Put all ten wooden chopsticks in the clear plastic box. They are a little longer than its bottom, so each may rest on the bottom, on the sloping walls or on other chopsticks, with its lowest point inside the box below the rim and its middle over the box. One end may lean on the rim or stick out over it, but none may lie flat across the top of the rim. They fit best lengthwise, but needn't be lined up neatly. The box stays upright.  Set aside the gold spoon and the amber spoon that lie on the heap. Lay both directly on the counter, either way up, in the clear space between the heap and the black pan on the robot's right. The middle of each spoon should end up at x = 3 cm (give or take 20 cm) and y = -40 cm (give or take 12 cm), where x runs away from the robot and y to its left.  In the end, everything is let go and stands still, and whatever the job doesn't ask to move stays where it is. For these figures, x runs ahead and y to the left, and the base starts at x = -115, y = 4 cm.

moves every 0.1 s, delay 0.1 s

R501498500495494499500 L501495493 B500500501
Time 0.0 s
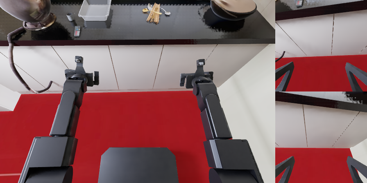C561 R577629347510553584599485498099e584604230 L438629349489554583599515503099e434604230

R502495500489489499500 L501490485
R511488502488488497500 L503485481
R511480507491487496500 L503486479
R505478509492487497500 L503486479
R504484505489487496500 L502484480
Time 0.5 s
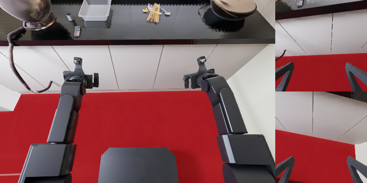C561 R578629345494571570596486523099e594600235 L440624342490555583599515503099e434605225

R505486504489487496500 L501484480
R507487505489487495500 L500485479
R508490504488488494500 L500484479
R508493503488488495500 L501484479
R507493504488488494500 L501484480
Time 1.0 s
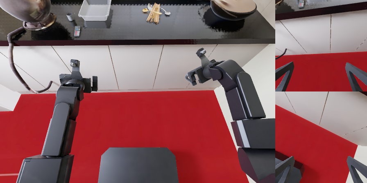C561 R578624344483585550586488550099e604592245 L442619333490555583599514502099e434604217

R510493503487488493500 L501484480
R508492504488488493500 L500484479
R510492503488489492500 L500484479
R509493502487489492500e517471529 L501484479
R509493503488489492500e518467531 L501484479
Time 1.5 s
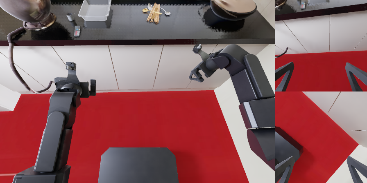C561 R578621344483595525571494570099e610583258 L443613325490555583599514502099e433604210

R513493502489489489500 L500485481
R511494502490492491500 L499487483
R505496502492494494500e509476520 L499488486
R504498502496497497500e512476514 L498492490
R511497501497497494500 L498494491
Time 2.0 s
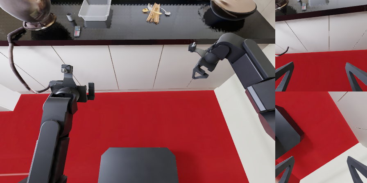C561 R580619344492599509557497582099e614572268 L444608319491555583599514502099e433603205

R510497500495497495500 L498494491
R505495502495497496500 L499494489
R503494503496497496500e507476515 L499493490
R504495502496496495500e508474516 L499493490
R512495502497497493500 L498494491
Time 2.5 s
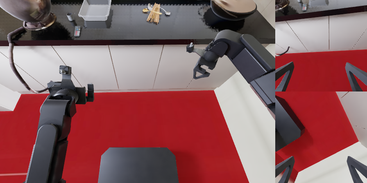C561 R580618343497600501551500586099e617566273 L444606316490555583599514502099e433602203

R509497502498500497500 L498496493
R505499501 L498498495
R505498501e503493502 L498498496
R504497501e503493502 L498498496
R506496502 L498498496
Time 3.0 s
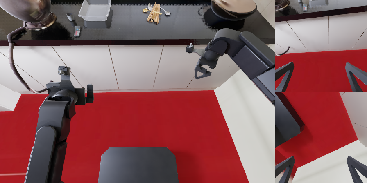C561 R581618343499600499550501587099e617562275 L444606315490555583599514502099e433602202

R506496503 L498498496
R505496503 L498498496
R505496502 L498499497
R505496502
R505496502
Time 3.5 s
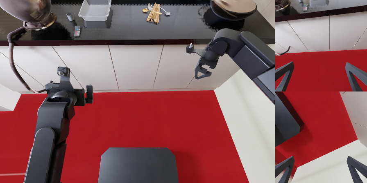C561 R582618343499600500550501587099e618562275 L444605314490555583599515503099e433602201

R505496502
R505496502
R504497502
R503498501
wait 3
B505502500
B510503500
B514505500
B518506500
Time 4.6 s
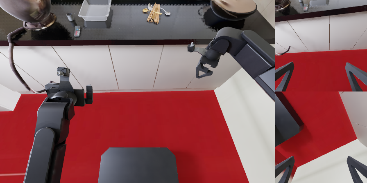C561 R583617344499600500551500586099e618561277 L444605315490555583599515503099e433602202

B519507500
B520507500
B520507500
B520508500
B520508500
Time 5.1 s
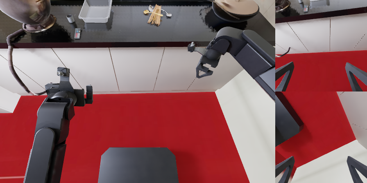C561 R579620348499600500551500586099e615563281 L441608318489555583599515503099e431605205

B519508500
B519508500
B519507500
B519507500
B520507500
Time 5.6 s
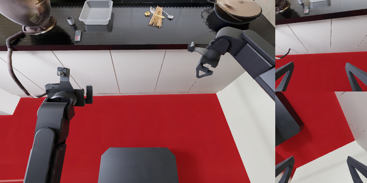C561 R578622346499600500550500586099e614565279 L440610316489555583599515503099e430606203

B520507500
B520508500
B520508500
B520508500
B520507500
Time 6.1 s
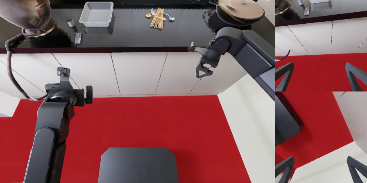C562 R580621341499600500553500585099e614565273 L440609315492555583599515500099e427606202

B519507500
B519507500
B519507500
B519508500
B520508500
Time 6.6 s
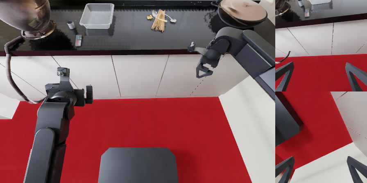C561 R578617351499600500550500587099e614561283 L439606320489555583599515504099e430602207

B520508500
B520508500
B520507500
B520507500
B520507500
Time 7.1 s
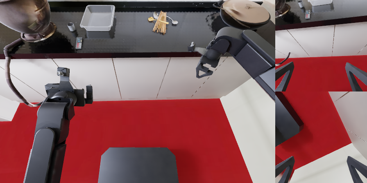C561 R579619347499600500550500586099e615562279 L441607316489555583599515503099e431604203

B519507500
B519508500
B519508500
B519508500
B520507500
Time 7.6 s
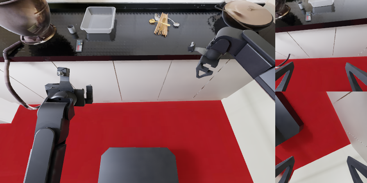C561 R576616348499600500551500586099e612560281 L438605318489555583599515503099e428601205

B520507500
B520507500
B520507500
B520508500
B519508500
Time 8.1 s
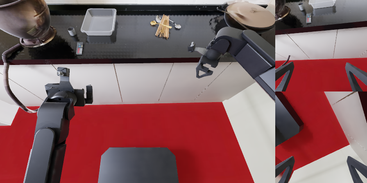C561 R578618348499600500551500586099e613561280 L439606318489555583599515503099e429602205

B519508500
B519508500
B520507500
B520507500
B520507500
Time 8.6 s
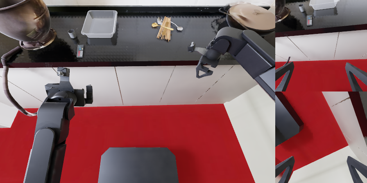C562 R579617347499600500551500586099e615560279 L440605317489555583599515503099e430602204

B520507500
B519508500
B519508500
B519508500
B520507500
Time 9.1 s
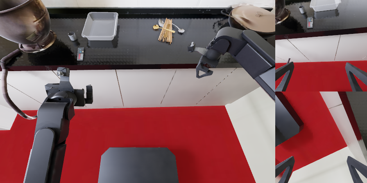C561 R575616348499600500550500586099e611560281 L436605318489555583599515503099e426601205

B520507500
B520507500
B520507500
B519508500
B519508500
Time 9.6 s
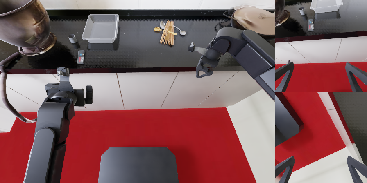C561 R579617346499600500551500586099e615561278 L440605316490555583599515503099e430602203

B519508500
B520507501
B520507500
B520507500
B520507500
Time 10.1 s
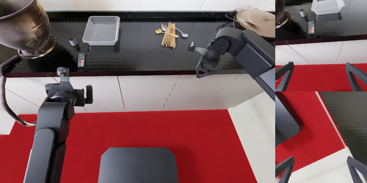C561 R577616349499600500550500587099e614560281 L439605318489555583599515504099e430601205

B519508500
B519508500
B519508500
B519507500
B520507500
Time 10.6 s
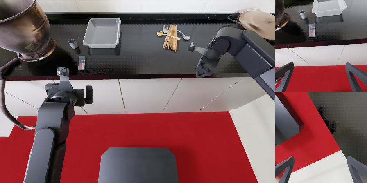C561 R578614345499600500550500587099e614558277 L439602314489555583599515504099e430599200

B520507500
B520507500
B520508500
B520508500
B520508500
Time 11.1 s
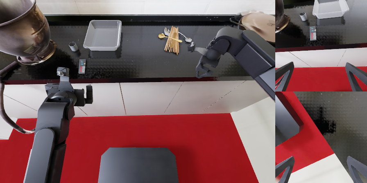C561 R579618348499600500550500587099e615561280 L440606317489555583599515504099e431602203

B520508500
B519507500
B519507500
B519507500
B519507500
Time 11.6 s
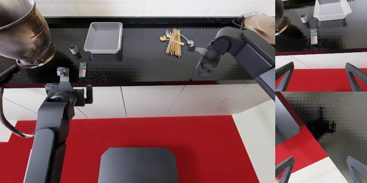C561 R579616351499600500550500587099e615560283 L440605320489555583599515503099e430601207

B520508500
B520508500
B520508500
B520508500
B520507500
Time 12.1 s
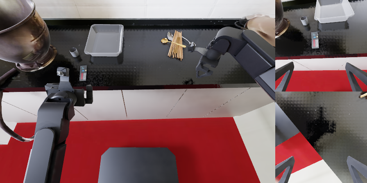C561 R579618347499600500550500586099e616562279 L441607316489555583599515503099e431603203

B519507500
B519507500
B519507500
B519508500
B520508500
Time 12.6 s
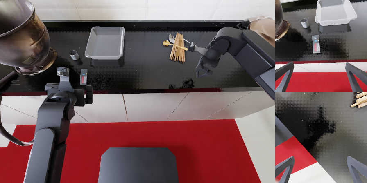C561 R578618348499600500550500586099e613561280 L439606318489555583599515503099e429603205

B520508500
B520507500
B520507500
B520507500
B519507500
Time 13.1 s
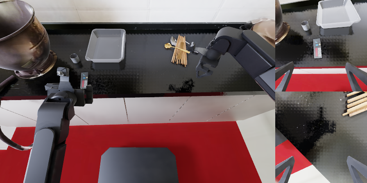C561 R575620344499600500551500586099e611563276 L436608315490555583599515503099e426605202

B519508500
B519508500
B519508500
B520508500
B520507500
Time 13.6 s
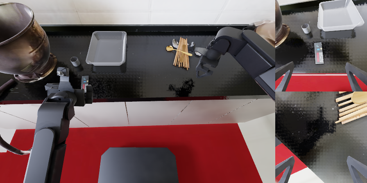C561 R581617350499600500550500586099e616561282 L442606320489555583599515503099e432602207

B520507500
B520507500
B520507500
B519508500
B519508500
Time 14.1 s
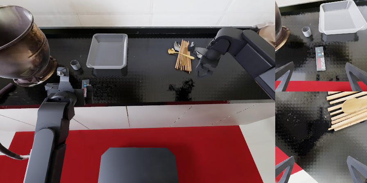C561 R577616351499600500551500586099e613560283 L438604321489555583599515503099e428601208

B519508500
B520507500
B520507500
B520507500
B520507500
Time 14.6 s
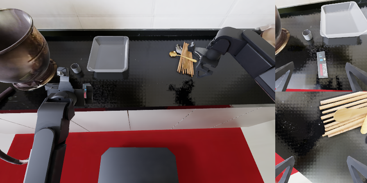C561 R579619345499600500549500587099e616563278 L441607313488555583599515505099e433604200

B519508500
B519508500
B519508500
B520507500
B520507500
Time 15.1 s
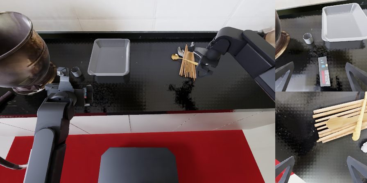C561 R578618348499600500550500586099e614561280 L439606318489555583599515503099e429603205

B520507500
B520507500
B520508500
B520508500
B519508500
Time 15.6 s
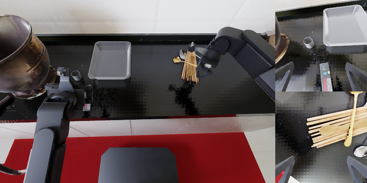C561 R575618348499600500552500586099e610562280 L436607320491555583599515502099e424603207

B519508500
B519507500
B519507500
B520507500
B520507500
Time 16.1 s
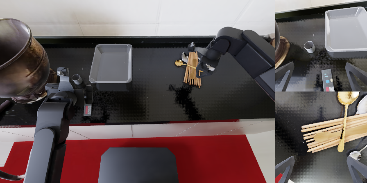C561 R579617349499600500550500586099e614560281 L440605319489555583599515503099e430602206

B520508500
B520508500
B520508500
B519507500
B519507500
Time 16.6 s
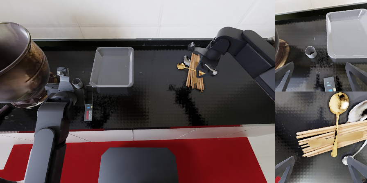C561 R577617347499600500551500586099e612560279 L438605317490555583599515503099e428602204

B519507500
B519507500
B520508500
B520508500
B520508500
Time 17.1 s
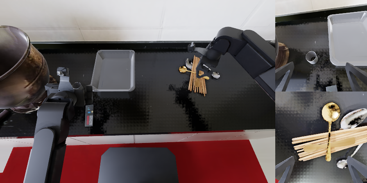C561 R580620347499600500550500586099e616564279 L441609317489555583599515503099e431605204

B520508500
B520507500
B515506500
B510504500
B505503500
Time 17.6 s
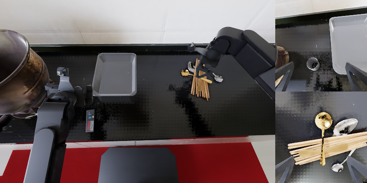C561 R579619347499600500551500586099e615563278 L440608317490555583599515503099e430604204

hold
hold
hold
R493512505501500500460
R487522509501500500460
R485524507498500500460
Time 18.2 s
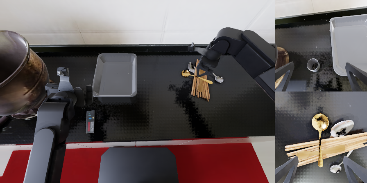C561 R580623348500600501552499585064e614563279 L440608317490555583599515503099e430604203

R484521504498499500471e489494515
R493517504500500499487e495489513
R501512504
R502509504
R502508502
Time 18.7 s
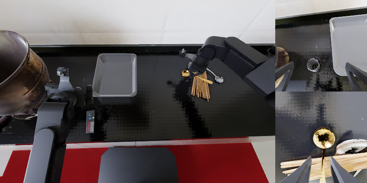C561 R575632349500600500552500586034e610563284 L440608317490555583599515503099e430604203

R500506502
R497507502e497494506
R496508501e497494507
R499506501
R500503503
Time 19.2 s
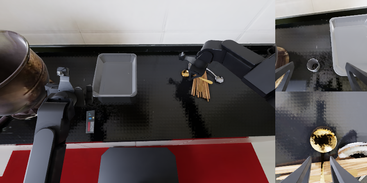C561 R575636349501600500551500586034e609562285 L440608317490555583599515503099e430604203

R499501503
R498500503
R497499503
R497498503
R497498503
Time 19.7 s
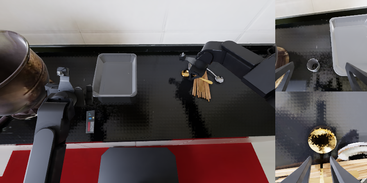C561 R576637349500600500552500585034e609562285 L440608317490555583599515503099e430604203

R496498503
R497498503
R497498503
R497498503
R497498503
R496498503
R497498503
R498499502
hold
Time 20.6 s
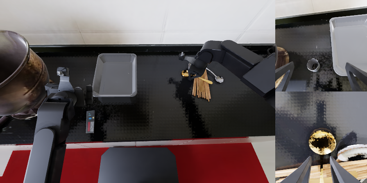C561 R575636349500600500552500586034e609562285 L440608317490555583599515503099e430604203

hold
hold
hold
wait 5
R500500500500500500466
R500500500500500500466
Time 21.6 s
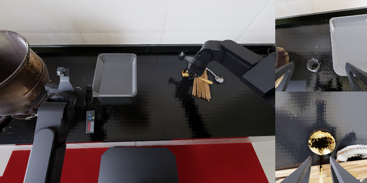C561 R575636349500600500552500586020e609562285 L440608317490555583599515503099e430604203

R501500500500500500480
R500500500500500500490
R500500500500500500491
R500500500500500500491
hold
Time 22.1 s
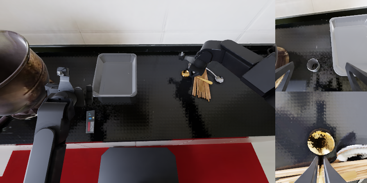C561 R575636349500600500552500586011e609561285 L440608317490555583599515503099e430604203

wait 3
R503478498500501501491
R506457498500502501491
R517460497503506502491
R535473496505511502491
R539488488502512501491e531483479
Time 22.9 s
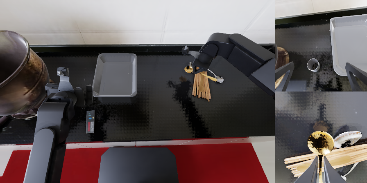C561 R580624349500600501559499581011e615558282 L440608317490555583599515503099e430604203

R536498483500512502491e528484479
R537502481500510499491
R535500484501511501491
R535502482500511502491
R537502481500512501491
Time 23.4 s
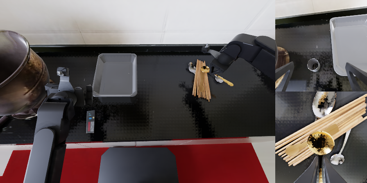C561 R598624343499600502575499566011e625553273 L440608317490555583599515503099e430604203

R536500484501512501491
R536499483501512502491e518487479
R536500483501513502491e517486480
R540500482500512499491
R537501481500512500491
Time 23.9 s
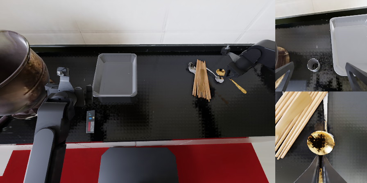C561 R615624338498600506588499548011e632549264 L440608317490555583599515503099e430604203

R537504481500512501491
R538502482500513501491
R541499484500514500491
R543500483500514500491
R543501482500514500491
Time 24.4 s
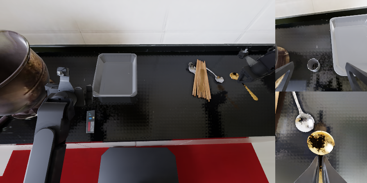C561 R629625332498600507595500530011e637546257 L440608317490555583599515503099e430604203

R544501481500515500491
R544500482501515500491
R543499482501514500491
R544501482500514499491
R544503482500515499491
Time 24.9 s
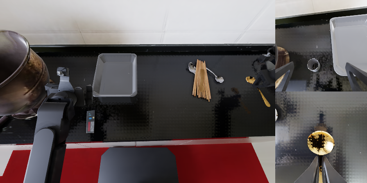C561 R646626326499600509600500509011e639544252 L440608317490555583599515503099e430604203

R539504483501514500491
R530502485500509499491
R521507489500506499491
R514511493500504500491
R512515492499504500491
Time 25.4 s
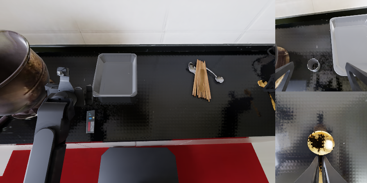C561 R658628322502599511600499495011e640544251 L440608317490555583599515503099e430604203

R508515493499504501491
R502515494
R503512494
R505510494500502500491
R505510494
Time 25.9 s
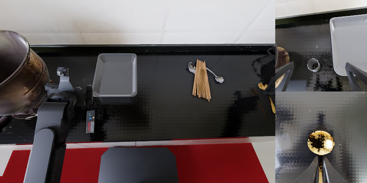C561 R660633322501599512600500492011e638546253 L440608317490555583599515503099e430604203

R503512493
R502511493
R502507494
R502505494
R502504494
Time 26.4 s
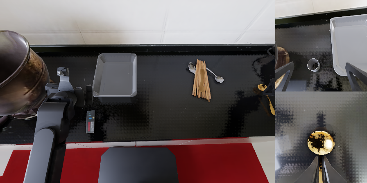C561 R661635322501599512600500491011e638547253 L440608317490555583599515503099e430604203

R501503495
R500503495
R500503495
R500503495
R500503495
R500504495
R500502497
hold
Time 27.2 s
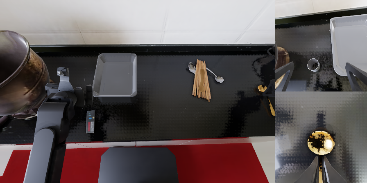C561 R661636321501599511600500491011e638547253 L440608317490555583599515503099e430604203

hold
hold
R500500499500501500534
R500501499500501500534
R499501499500500500527
R500500499499500500507
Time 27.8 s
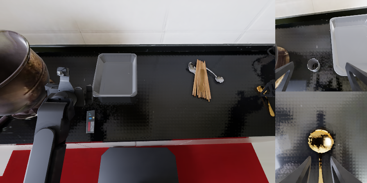C561 R661636320501599511600500490042e638547253 L440608317490555583599515503099e430604203

hold
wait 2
R494479502
R490458503
R474461508502499501500
R471473509502501500500
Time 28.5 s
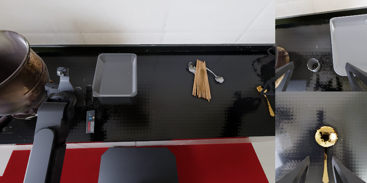C561 R659627321503600509599498486042e639545250 L440608317490555583599515503099e430604203

R459490507500499502500
R454497507500499502500
R454498508500500502500
R452501508499499503500
R452501509499499503500
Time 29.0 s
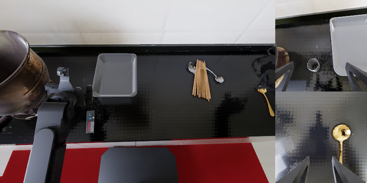C561 R643624324504600507598497481042e640544249 L440608317490555583599515503099e430604203

R453500508500500503500
R456498509500499502500
R456498508500499501500
R455498509500500501500
R454497510500499502500
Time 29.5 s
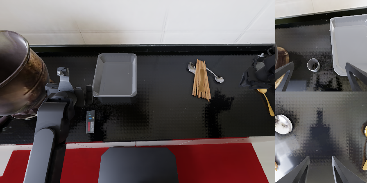C561 R625625326503600504597498475042e637549253 L440608317490555583599515503099e430604203

R455496512500500502500
R457496510
R457496510500500502500
R457496509
R457495511500500501500
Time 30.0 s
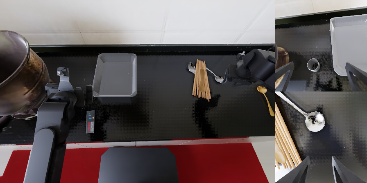C561 R607626330502600502596499471042e631555261 L440608317490555583599515503099e430604203

R459495509
R471495508501499501500e492495518
R478496505e495492515
R483495505500500500500
R482495505
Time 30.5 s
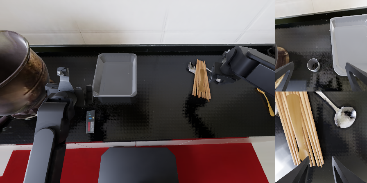C561 R595625332502600500595499468042e626556269 L440608317490555583599515503099e430604203

R479497504
R483497504e495493512
R487496504501499500500e497490512
R491493504
R490495503
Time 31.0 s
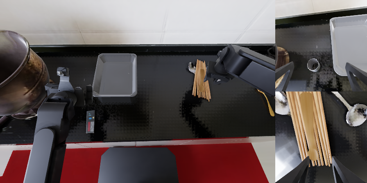C561 R589625333501600500594499467042e624556273 L440608317490555583599515503099e430604203

R487497502500499501500
R486497502
R490496503e498493508
R495496503e500492506
R498494502
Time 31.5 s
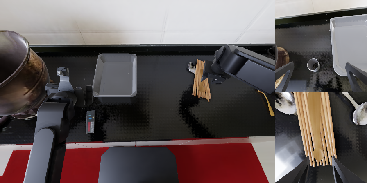C561 R585626334501600499595499467042e623556275 L440608317490555583599515503099e430604203

R500495501
R500496500
R499496500
R499496500
R499496501
R499496501
R500496501
R500496501
R500496501
R500496501
R498505496500498500500
R496511492500497500500
R495515488500497500500
R494517485498496501500
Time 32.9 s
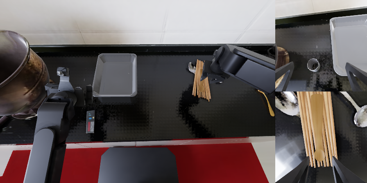C561 R585627334501600502595499469042e623555275 L440608317490555583599515503099e430604203

R495513488498497501500
R497509494
R497510495
R497512494
R497512495
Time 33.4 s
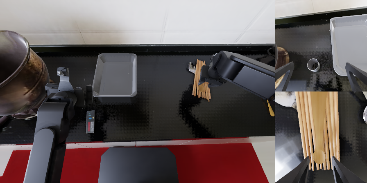C561 R584632331501600501596499472042e622558274 L440608317490555583599515503099e430604203

R497511496
R499512497
R500510497
R500507497
R500505497
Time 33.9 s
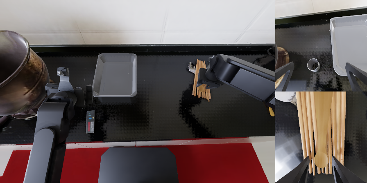C561 R583634331501600501596499473042e621559273 L440608317490555583599515503099e430604203

R500505497
R500505497
R499503498
hold
hold
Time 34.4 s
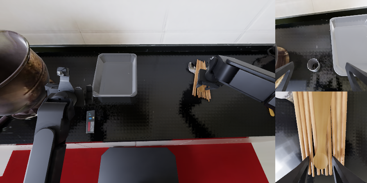C561 R583635330501600500596499473042e621560273 L440608317490555583599515503099e430604203

hold
hold
R500500500500500500460
R500500500500500500460
R500500500500500500473
R500500500500500500477
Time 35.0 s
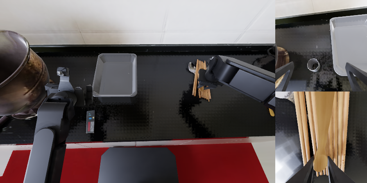C561 R583635330501600500596499473025e621560273 L440608317490555583599515503099e430604203

R500500500500500500477
R500500500500500500477
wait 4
R505478498
R510457497
R522460499503496500490
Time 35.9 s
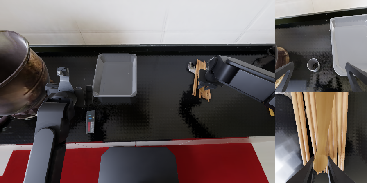C561 R582631328500600497596499472025e623558272 L440608317490555583599515503099e430604203

R537473501504495499490
R542489491501498499490
R527495493
R528498492500499499490
R531499492500497500490
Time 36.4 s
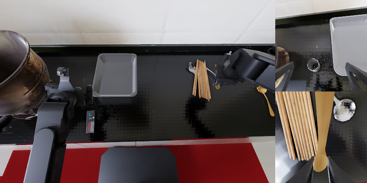C561 R595625327500600500598500480025e631549265 L441608317490555583599515503099e430604203

R543499489500499499490
R538497492
R536498492500501498490
R534499492500498500490
R544500488499499499490
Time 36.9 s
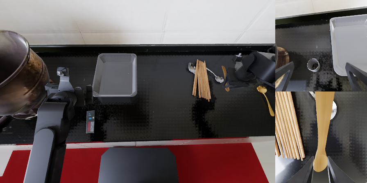C561 R607625324498600500599502486025e636545259 L440608317490555583599515503099e430604203

R540497492500502498490
R537497493500502498490
R535499492501498499490
R545500488500499498490
R539497490499502498490
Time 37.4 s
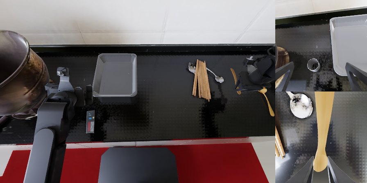C561 R623626320499600500600501491025e639541254 L440608317490555583599515503099e430604203

R537499493500502498490
R534503493501499500490
R541504489499500499490
R538501489499502497490
R526506494500503497490
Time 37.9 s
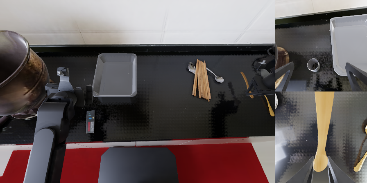C561 R637628317499600500600501492025e641539251 L440608317490555583599515503099e430604203

R514513495
R511515495
R507514496
R503513497
R503511496499499500490
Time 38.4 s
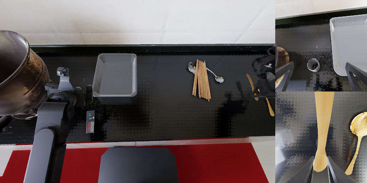C561 R642633316500600501600501491025e641540251 L440608317490555583599515503099e430604203

R505510496
R505509496
R504510496
R503510496
R502507497
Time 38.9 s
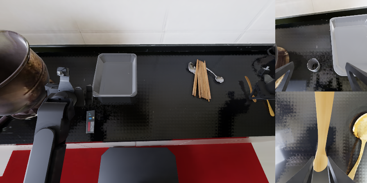C561 R643636316499600502600501491025e640541252 L440608317490555583599515503099e430604203

R501504497
R502501498
R502501497
R502501498
R501501498
R501501498
R501501498
R501501498
R501501498
R501501498
hold
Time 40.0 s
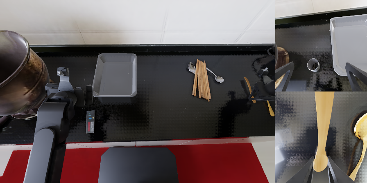C561 R644637315500600501600500491025e640542252 L440608317490555583599515503099e430604203

hold
hold
R501495499500499499540
R500490499500499499540
R493470503500500500540
R485452508501500501540
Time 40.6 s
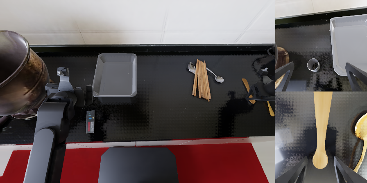C561 R642636314501600497600499491064e640541252 L440608317490555583599515503099e430604203

R477457519504500501536
R467473526505501501523
R459488524503500502508
R462494520502498503500
R465493522503499502500
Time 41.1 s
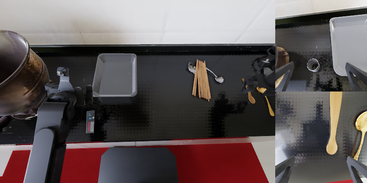C561 R632627320501600498599499487099e640539253 L440608317490555583599515503099e430604203

R468492521
R459492524503500502500
R465493520503499503500
R468493519502499502500
R469492520
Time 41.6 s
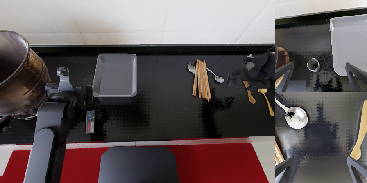C561 R620626326502600498598498482099e636544260 L440608317490555583599515503099e430604203

R459492525503500502500
R465494518502499502500
R469494516
R470493518502501500500
R463492522
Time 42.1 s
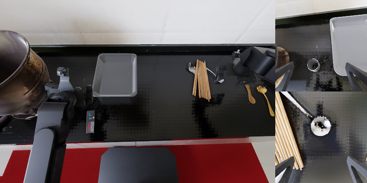C561 R607626333502600499597498478099e631548267 L440608317490555583599515503099e430604203

R467494518502499502500
R476494515
R483493513501501500500
R481493513
R482494513502500501500
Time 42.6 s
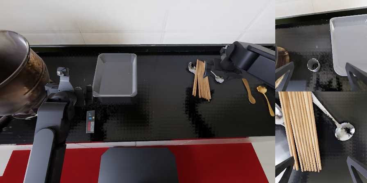C561 R594626339500600500598500478099e625551274 L440608317490555583599515503099e430604203

R488495510e494493512
R493494509e495490512
R494492509
R493494509501501500500
R491496508
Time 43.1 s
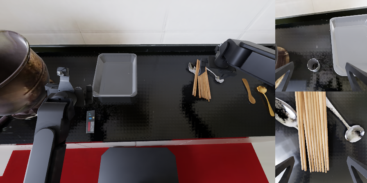C561 R590625341501600500597499477099e622550278 L440608317490555583599515503099e430604203

R491495509
R494494508
R497494506
R499495505e500493504
R500495505e500493504
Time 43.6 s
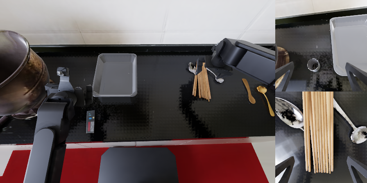C561 R588626342500600499597499478099e621551280 L440608317490555583599515503099e430604203

R501493505
R502494505
R502494505
R502494505
R502494505
R501494505
R501495503
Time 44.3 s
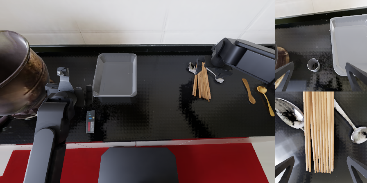C561 R588625343501600500597499478099e621550281 L440608317490555583599515503099e430604203

R501498501
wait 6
R498510501
R497519501
R497525499499499501500
R493526495498498501500
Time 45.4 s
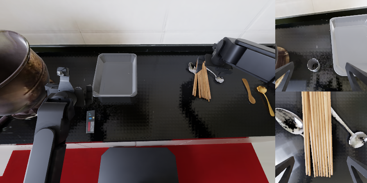C561 R588628345501600503598500478099e620551281 L440608317490555583599515503099e430604203

R496520494
R497515496
R497514496
R496516495
R496515495
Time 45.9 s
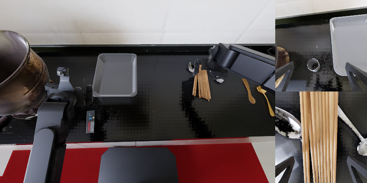C561 R588634345501600502598499478099e618554282 L440608317490555583599515503099e430604203

R496514496
R497513495
R497513494
R496510495
R495508496
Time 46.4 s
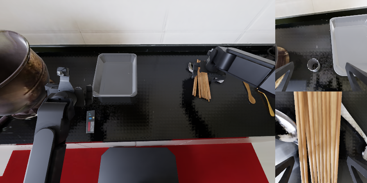C561 R589637345501600502598499478099e617555282 L440608317490555583599515503099e430604203

R495506496
R496506496
R496505496
R496506495
R496506495
R496506495
R496506495
R496506495
R496504496
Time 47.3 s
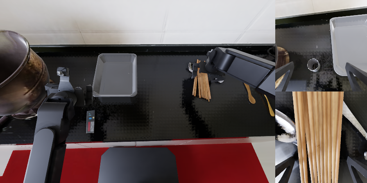C561 R588638344501600501598499478099e616556282 L440608317490555583599515503099e430604204

R496504497
R496504497
R496504497
R496504497
R496504497
R497504497
R497503498
R498503497
R498503497
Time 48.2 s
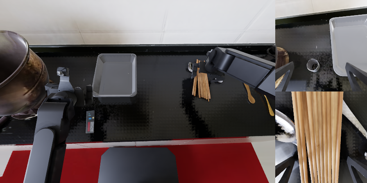C561 R588638344501600502597500478099e616556282 L440608317490555583599515503099e430604203

R499503497
R498503497
R499503497
R499503497
R499503497
R499503497
R499503497
R499503497499500500460
R499503497499500500460
R503501497499500500460
R503500497499500500460
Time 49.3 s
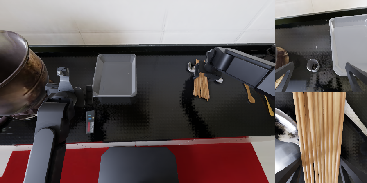C561 R587638345500600502597500478050e616556282 L440608317490555583599515503099e430604203

R503497498499500499460
R503497498500500499460
R503497499500500499460
R504498499500500500460
R504498500
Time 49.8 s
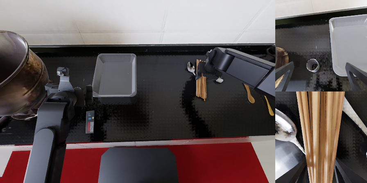C561 R587638344500600501597500478047e616556282 L440608317490555583599515503099e430604203

R505498500
R505498500
R505498500
R504498499
R504498500
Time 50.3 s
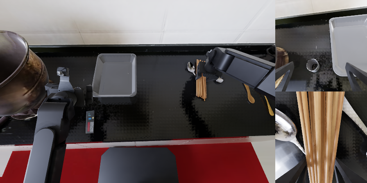C561 R587638344500600501597500478047e616556282 L440608317490555583599515503099e430604203

R504498499
R504498499
R504498499
R505498499
R505498500
R505498500
R503499500
R504495500500500499508
R504492500
R503488501
R501484503
R504478505
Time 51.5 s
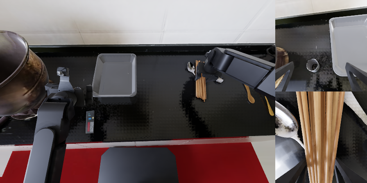C561 R585637342499600498598500478048e616556282 L440608317490555583599515503099e430604203

R506473507503500499508
R507477509504500499500
R505480513504500500500
R504484512504500500500
R505484512504500499500
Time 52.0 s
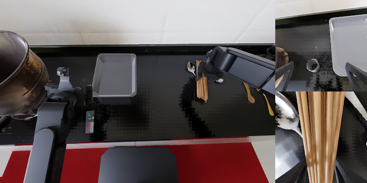C561 R585635341499600497598500478049e618555281 L440608317490555583599515503099e430604203

R505484512504500499500
R505484512504500499500
R505485512503500500500
R505485512503500500500
R507485512504501499500
R507484512504501499500
R506484512504501499500
R506484512504500499500
R505485512504500499500
R500500500500500500500 B500500500
hold
R502497503
R504494505
R504492507
R504492507
R504486507503501499500
R504480507505501499500
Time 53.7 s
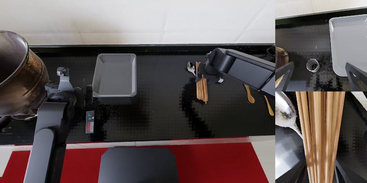C561 R586636339500600496598499478049e618555280 L440608317490555583599515503099e430604203

R501476508506499499500
R503473508506499499500
R506478508505500499500
R506482511505500499500
R505485512504500500500
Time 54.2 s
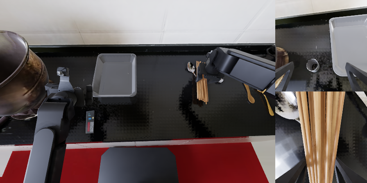C561 R584633338500600498598500479049e619554279 L440608317490555583599515503099e430604203

R505485511504500500500
R506485511504501499500
R506485511504501499500
R505485511504500499500
R505486511504500499500
R506486511504500499500
R506486511504500500500
R506486511504500499500
R507486510503501499500
R506486510503501499500
R506485511504501499500
R506485512504500499500
R505486511504500500495
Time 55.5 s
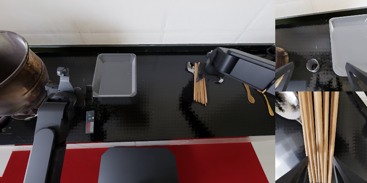C561 R584633338500600498598500479046e619554279 L440608317490555583599515503099e430604203

R506486511504501499495
R507486510503501499495
R506486511503500500495
R506486511504500499495
R507486511504501499495
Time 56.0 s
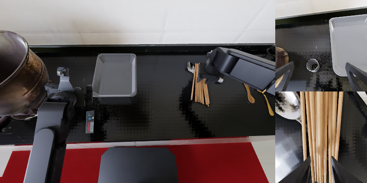C561 R584633338500600498598500479035e619554279 L440608317490555583599515503099e430604203

R506486511504501499495
R506486511504501499495
R506486511503500500495
R505486511503500500495
R507486511504501499495
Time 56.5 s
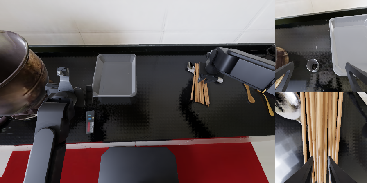C561 R584633338500600498598500479026e619554279 L440608317490555583599515503099e430604203

R507486511504501499495
R506486510503501499495
R506486511503501499495
R506486511504500499495
R506486512504500499495
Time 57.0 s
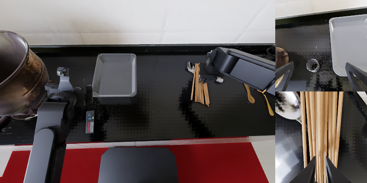C561 R584633338500600498598500479016e619554279 L440608317490555583599515503099e430604203

R506485511504500499495
R506485512504501499495
R506485512504501500495
R506486511504500500495
R507486511503501499495
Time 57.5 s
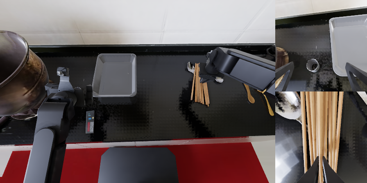C561 R584633338500600498598500479002e619554279 L440608317490555583599515503099e430604203

R507486510503501499500
R506486511504501499500
R506486512504501499500
R503484500504500500540
R501483491504500500540
R500483486503500500540
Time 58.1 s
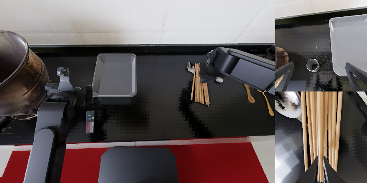C561 R584631336500600500598500478029e620554278 L440608317490555583599515503099e430604203

R501488492502500500540
R499488496503499500540
R501487497503500500540
R503489495503500500527
R504489497503501499513
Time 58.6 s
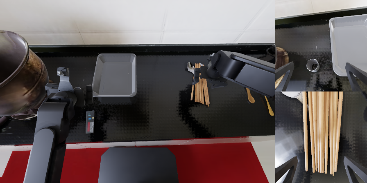C561 R582630329500600499598500479096e623554275 L440608317490555583599515503099e430604203

R503488498
R502488500
R503489499
R504490499
R505490502
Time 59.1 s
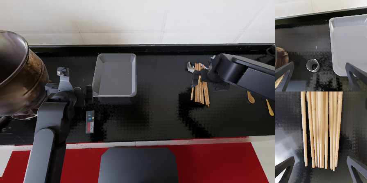C561 R581629325500600499598500478099e624554273 L440608317490555583599515503099e430604203

R505490505
R506490507
R506490508
R506490508
R506490508
R506490508
R506490508
R505491507
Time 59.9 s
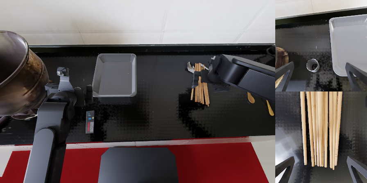C561 R582629325501600500598499478099e625554273 L440608317490555583599515503099e430604203

R502493505
R500494504
R500495504
R501496504
R501496504
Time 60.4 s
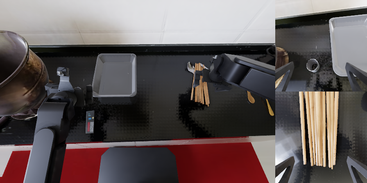C561 R582628325501600500598499478099e626553272 L440608317490555583599515503099e430604203

R501496504
R501496504
R501496504
R501496504
R501497503
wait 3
R500510501
R500518501
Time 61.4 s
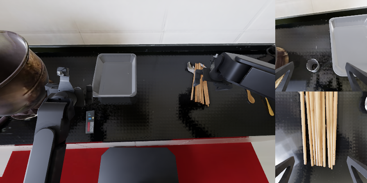C561 R582627327501600503598500478099e626553272 L440608317490555583599515503099e430604203

R499523498
R501525494497501500500
R496520494497501501500
R494517495497501501500
R495516497
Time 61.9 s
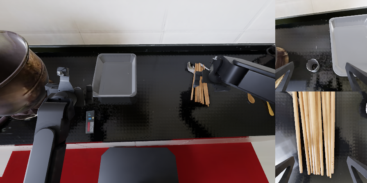C561 R584632328502600504597499478099e625555272 L440608317490555583599515503099e430604203

R495518495
R496518494
R496517494
R496517495
R495514495
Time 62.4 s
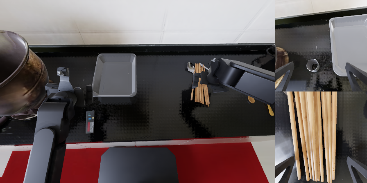C561 R584636328502600504597499478099e624557272 L440608317490555583599515503099e430604203

R495512494
R495509495
R495509494
R495509495
R495509494
R495509494
R495509494
R495509495
R495509495
R495508495
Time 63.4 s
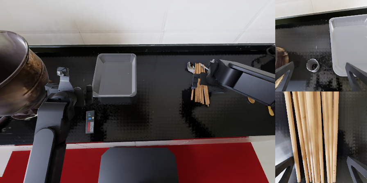C561 R584637328502600503597499478099e623557272 L440608317490555583599515503099e430604203

R496506496
R496506496
R496506496
R496506496
R496506496
R497505497
R498504497
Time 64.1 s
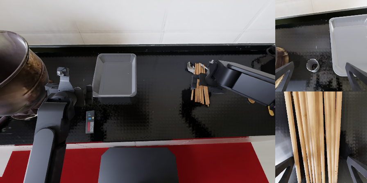C561 R584638327501600502597499477099e623558272 L440608317490555583599515503099e430604203

R498504497
R498504497
R498504497
R498504497
R498504498
R498504498
R498503498
R498503498
R499503499
R498503499
R498503499
R499503499
R498503499
R498503499
R498503499
R498503498
R498503499500500500460
R498503499500500500460
R501503497499500500460
R502503496499500500460
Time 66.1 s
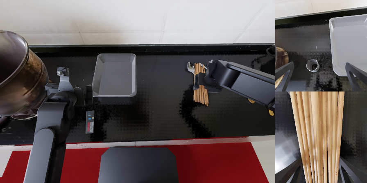C561 R582638328501600503597500477052e623559272 L440608317490555583599515503099e430604203

R502503496499500499460
R502502495499499499467
R501501496499499500473
R502501497499499499473
R502501497500500499473
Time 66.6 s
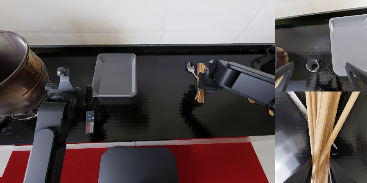C561 R583638328500600503597500477029e623559272 L440608317490555583599515503099e430604203

R502501497
R501501497
R501501496
R501501496
R501501496
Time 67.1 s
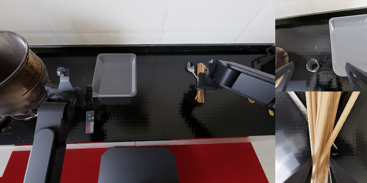C561 R583638328500600503597500477029e623559272 L440608317490555583599515503099e430604203

R501501496
R501501497
R502501496
R502501496
R502502497
R502502497
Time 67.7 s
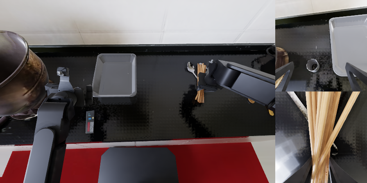C561 R583638328500600503597500477029e623559272 L440608317490555583599515503099e430604203

R503502497
R502501497
R502501497
R502501497
R502501497
R502498497499499500540
R502494497499499500540
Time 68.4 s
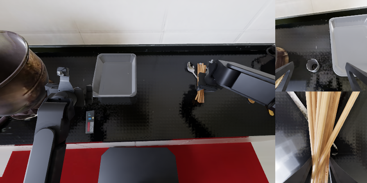C561 R582638328500600503597500477033e623558272 L440608317490555583599515503099e430604203

R503474501500500499540
R503454506501500499540
R505457522504499500532
R506470532506500500519
R506486525503501499506
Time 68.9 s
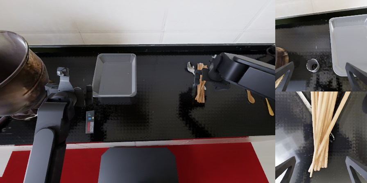C561 R582627329500600501597500478098e625553274 L440608317490555583599515503099e430604203

R509490521502502499500
R505489523503501499500
R502489521503501500500
R502490519
R502490518
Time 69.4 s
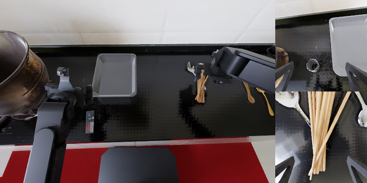C561 R585627333500600500597500476099e624552276 L440608317490555583599515503099e430604203

R502489519
R501489518
R501489514
R501490511
R500490511
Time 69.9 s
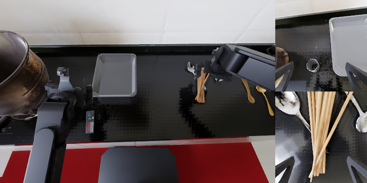C561 R586627335500600500597500476099e623552277 L440608317490555583599515503099e430604203

R501490511
R500490511
R500490511
R500490511
R500490511
R500490511
R500493508
R500497503
hold
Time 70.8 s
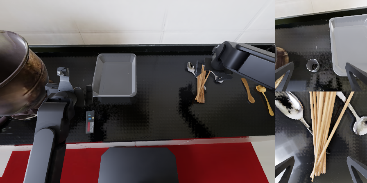C561 R586625338500600502597500476099e623551278 L440608317490555583599515503099e430604203

hold
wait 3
R501510503500502500476
R501520504500504500476
R501525501499504500487
R501524496498503500500
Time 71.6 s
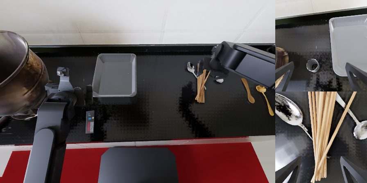C561 R586628341501600504596500473073e621552279 L440608317490555583599515503099e430604203

R503518495498503500500
R502514497
R500513497
R500515495
R500515494
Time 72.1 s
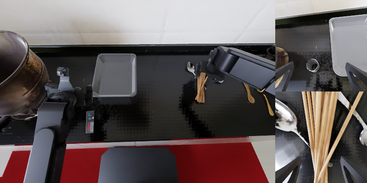C561 R586634341502600503596499472074e619556279 L440608317490555583599515503099e430604203

R500513494
R499512495
R499512495
R499510494
R500507494
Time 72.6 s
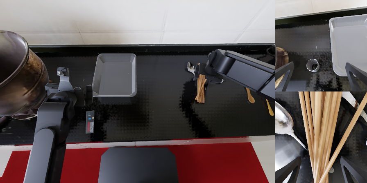C561 R587637341502600503596499472074e618557279 L440608317490555583599515503099e430604203

R500505494
R500505495
R500505495
R500505495
R500505495
R500505495
R500504496
R500503497
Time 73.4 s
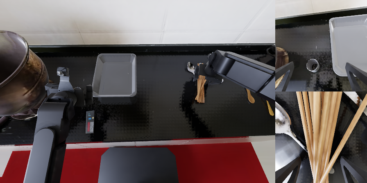C561 R586638340502600502596499471074e618558279 L440608317490555583599515503099e430604203

R500503497
R500503497
R500503497
R500503497
R500503497
R500502497
R500502498
R500501498
R500501498
R500501498
R500501498
R500501498
R500501498
R500501498
R500501498
R500501498
R500502498500500500460
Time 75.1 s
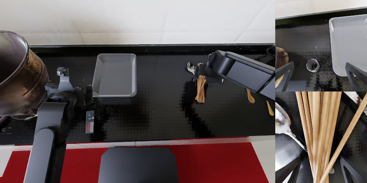C561 R586638340501600502596500471074e618558279 L440608317490555583599515503099e430604203

R500502498500500500460
R500501498499500500460
R501501498499500500460
R501499500500499500472
R502498500500500499472
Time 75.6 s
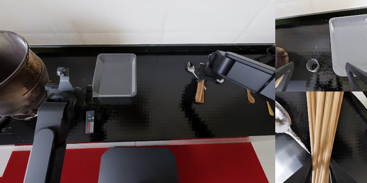C561 R586638340501600503595500470029e618558279 L440608317490555583599515503099e430604203

R501498500500500499472
hold
R502499501
R502499501
R502499501
hold
R501498500
R501498500
R501499501
R502499501
R502499501
R502498501
R502498501
R501498501
R503495503500499499508
R504492505
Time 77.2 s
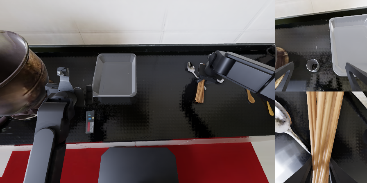C561 R586638340500600502595500470029e618558279 L440608317490555583599515503099e430604203

R505488509
R505485512
R505480512
R506473514503501499500
R503468515504500500500
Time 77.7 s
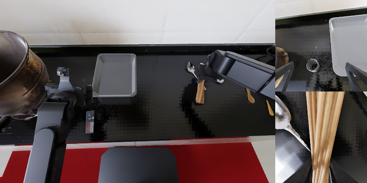C561 R586636339500600498596499471029e618557279 L440608317490555583599515503099e430604203

R505464514505500499500
R504471513505499499500
R502480513504499500500
R502486511503500499500
R503486511504500499500
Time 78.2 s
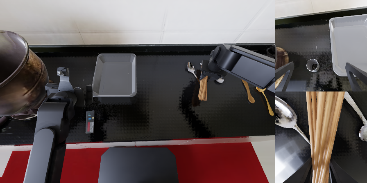C561 R586631339500600499595500470029e620553280 L440608317490555583599515503099e430604203

R502486512504499500500
R502485511504499500500
R503486511504500499500
R503486511503500499500
R503486511503500500500
R503486512504500499500
R504486512504500499500
R503486511504500500500
R503486511503500499500
R496469511503498499500
R489453512504497500500
R477451517506493500500
R471460517506492499500
R465471512504491499500
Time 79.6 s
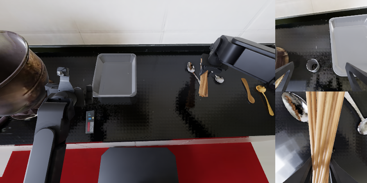C561 R581620340501600499597499474029e619549283 L440608317490555583599515503099e430604203

R472479511504493500500
R467482513505492501500e487486519
R467485512504492500500e484485521
R460483513504490499500
R468484513504493501500
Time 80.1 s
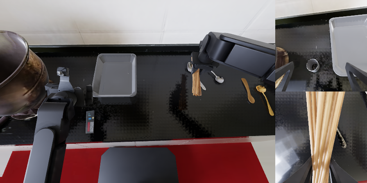C561 R566618341501600498599499485029e613547289 L440608317490555583599515503099e430604203

R470486512504493501500
R468486513504493500500
R462485514504491499500e475487523
R469485514504493500500e480485520
R474485514504494500500
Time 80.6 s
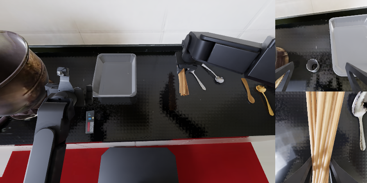C561 R549618341500600499600500499029e604547297 L440608317490555583599515503099e430604203

R470487513504494500500
R465488514504493499500
R470486513503494500500
R474485516504494500500
R473486517504494499500e476484516
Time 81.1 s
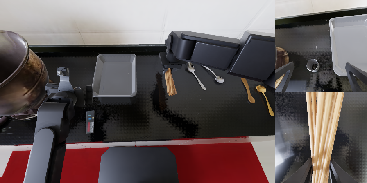C561 R535618341499600498600501509029e593547303 L440608317490555583599515503099e430604203

R468488517504494498500e470483518
R472485515504494499500
R473486514504495500500
R473488514504495500500
R468488516504494499500
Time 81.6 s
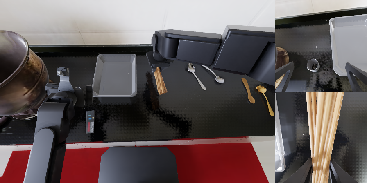C561 R523619343500600498598500518029e582545308 L440608317490555583599515503099e430604203

R472485514504494500500
R472485515504495500500
R472487517504495499500e471483510
R468488518504494499500e465482510
R474484515505494499500
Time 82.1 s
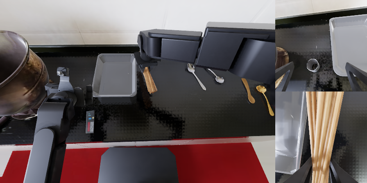C561 R507619344500600498595500530029e569544311 L441608317490555583599515503099e430604203

R475485514504495500500
R472488515503494499500
R468488518504495499500
R472485514504496500500
R475486515504496499500
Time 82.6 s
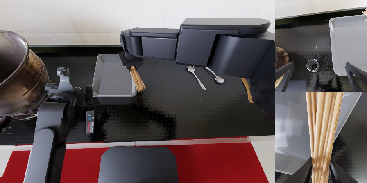C561 R491619344499600499592501540029e555543312 L440608317490555583599515503099e430604203

R474489518504495499500
R469490519504495499500
R471499514504495499500
R484508513504498499500
R498513515503501498500
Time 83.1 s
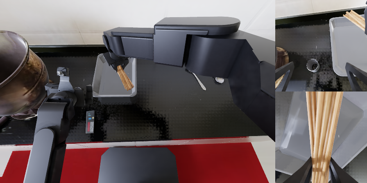C561 R478621346499600500587501549029e541543311 L440608317490555583599515503099e430604203

R503509511
R505506512503501498500
R499502510504499500500
R498503507
R500503506
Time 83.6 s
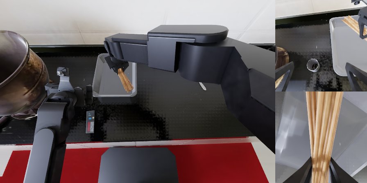C561 R479629347500600499588501548029e538547310 L440608317490555583599515503099e430604203

R500501509
R499499509
R499499509
R499497508
R500494508
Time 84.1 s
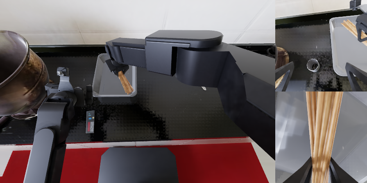C561 R480632347500600499588501548029e537549309 L440608317490555583599515503099e430604203

R500492509
R500492509
R500492509
R500492509
R500492509
R499493507
R499494505
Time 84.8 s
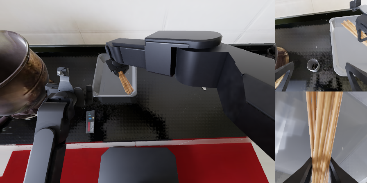C561 R480632348500600500588500548029e536549308 L440608317490555583599515503099e430604203

R499494505
R499494505
R499494505
R499494505
R499494505
R500495504
R500497503
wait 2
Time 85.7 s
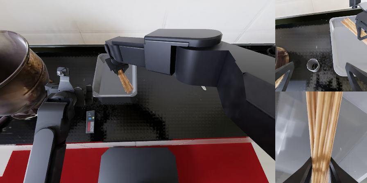C561 R479631349500600501588499548029e536548309 L440608317490555583599515503099e430604203

hold
R499502499501501501500
R499505498503501502500
R498508495503500503500
R498510492502500504500
R498513489501500504500
R503512490
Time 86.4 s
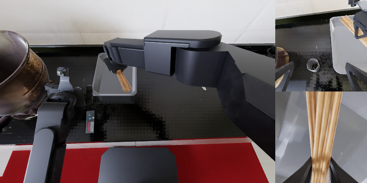C561 R477632350496599510588498548029e536549308 L440608317490555583599515503099e430604203

R505507493
R504504496
R503503496
R503503496
R503503496
R503503497
R503504497
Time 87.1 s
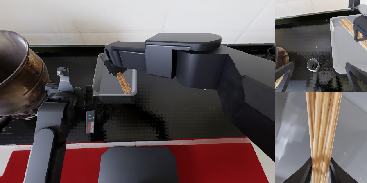C561 R477633349496599509588499548029e537550308 L440608317490555583599515503099e430604203

R503504497
R503504497
R503504496
R503504496
R502504496
R502504497
R502504497
R502504497498500500525
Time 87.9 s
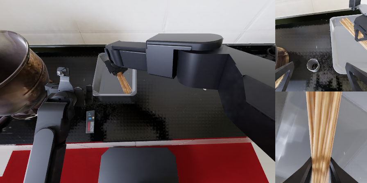C561 R477633349496599509588499548029e538550308 L440608317490555583599515503099e430604203

R502504497498501500525
R502504498499501501516
R500503496
R502504496
R503504497
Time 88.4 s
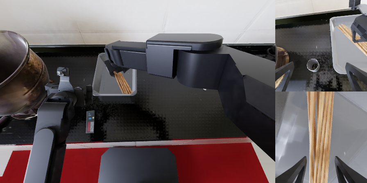C561 R477633349496599509588499548053e539550309 L440608317490555583599515503099e430604203

R503504497
R506481496
R508457494
R511439496
R511432497502498502500
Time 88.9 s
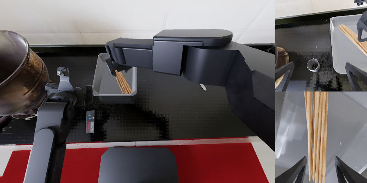C561 R481621348497600508589499546053e544547310 L440608317490555583599515503099e430604203

R505460493501497502500
R499488493500497502500e509498501
R497502493e502507499
R498504494
R499503495
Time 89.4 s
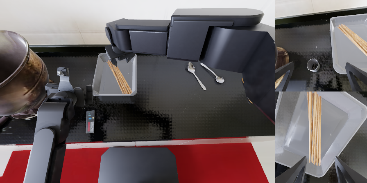C561 R483610347495599509588500547053e551539313 L440608317490555583599515503099e430604203

R499501496
R499501496
R499501497
R499502497
R499502497
R500502497
R499502497
R499502497
R499502497
R500502497
R500502497
R500502498
R500502497
R500502498
R500502498
R500502498
R500502498
R500501498
R500501498
hold
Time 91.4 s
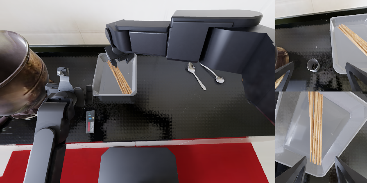C561 R483611346495599509588500547053e551540313 L440608317490555583599515503099e430604203

done
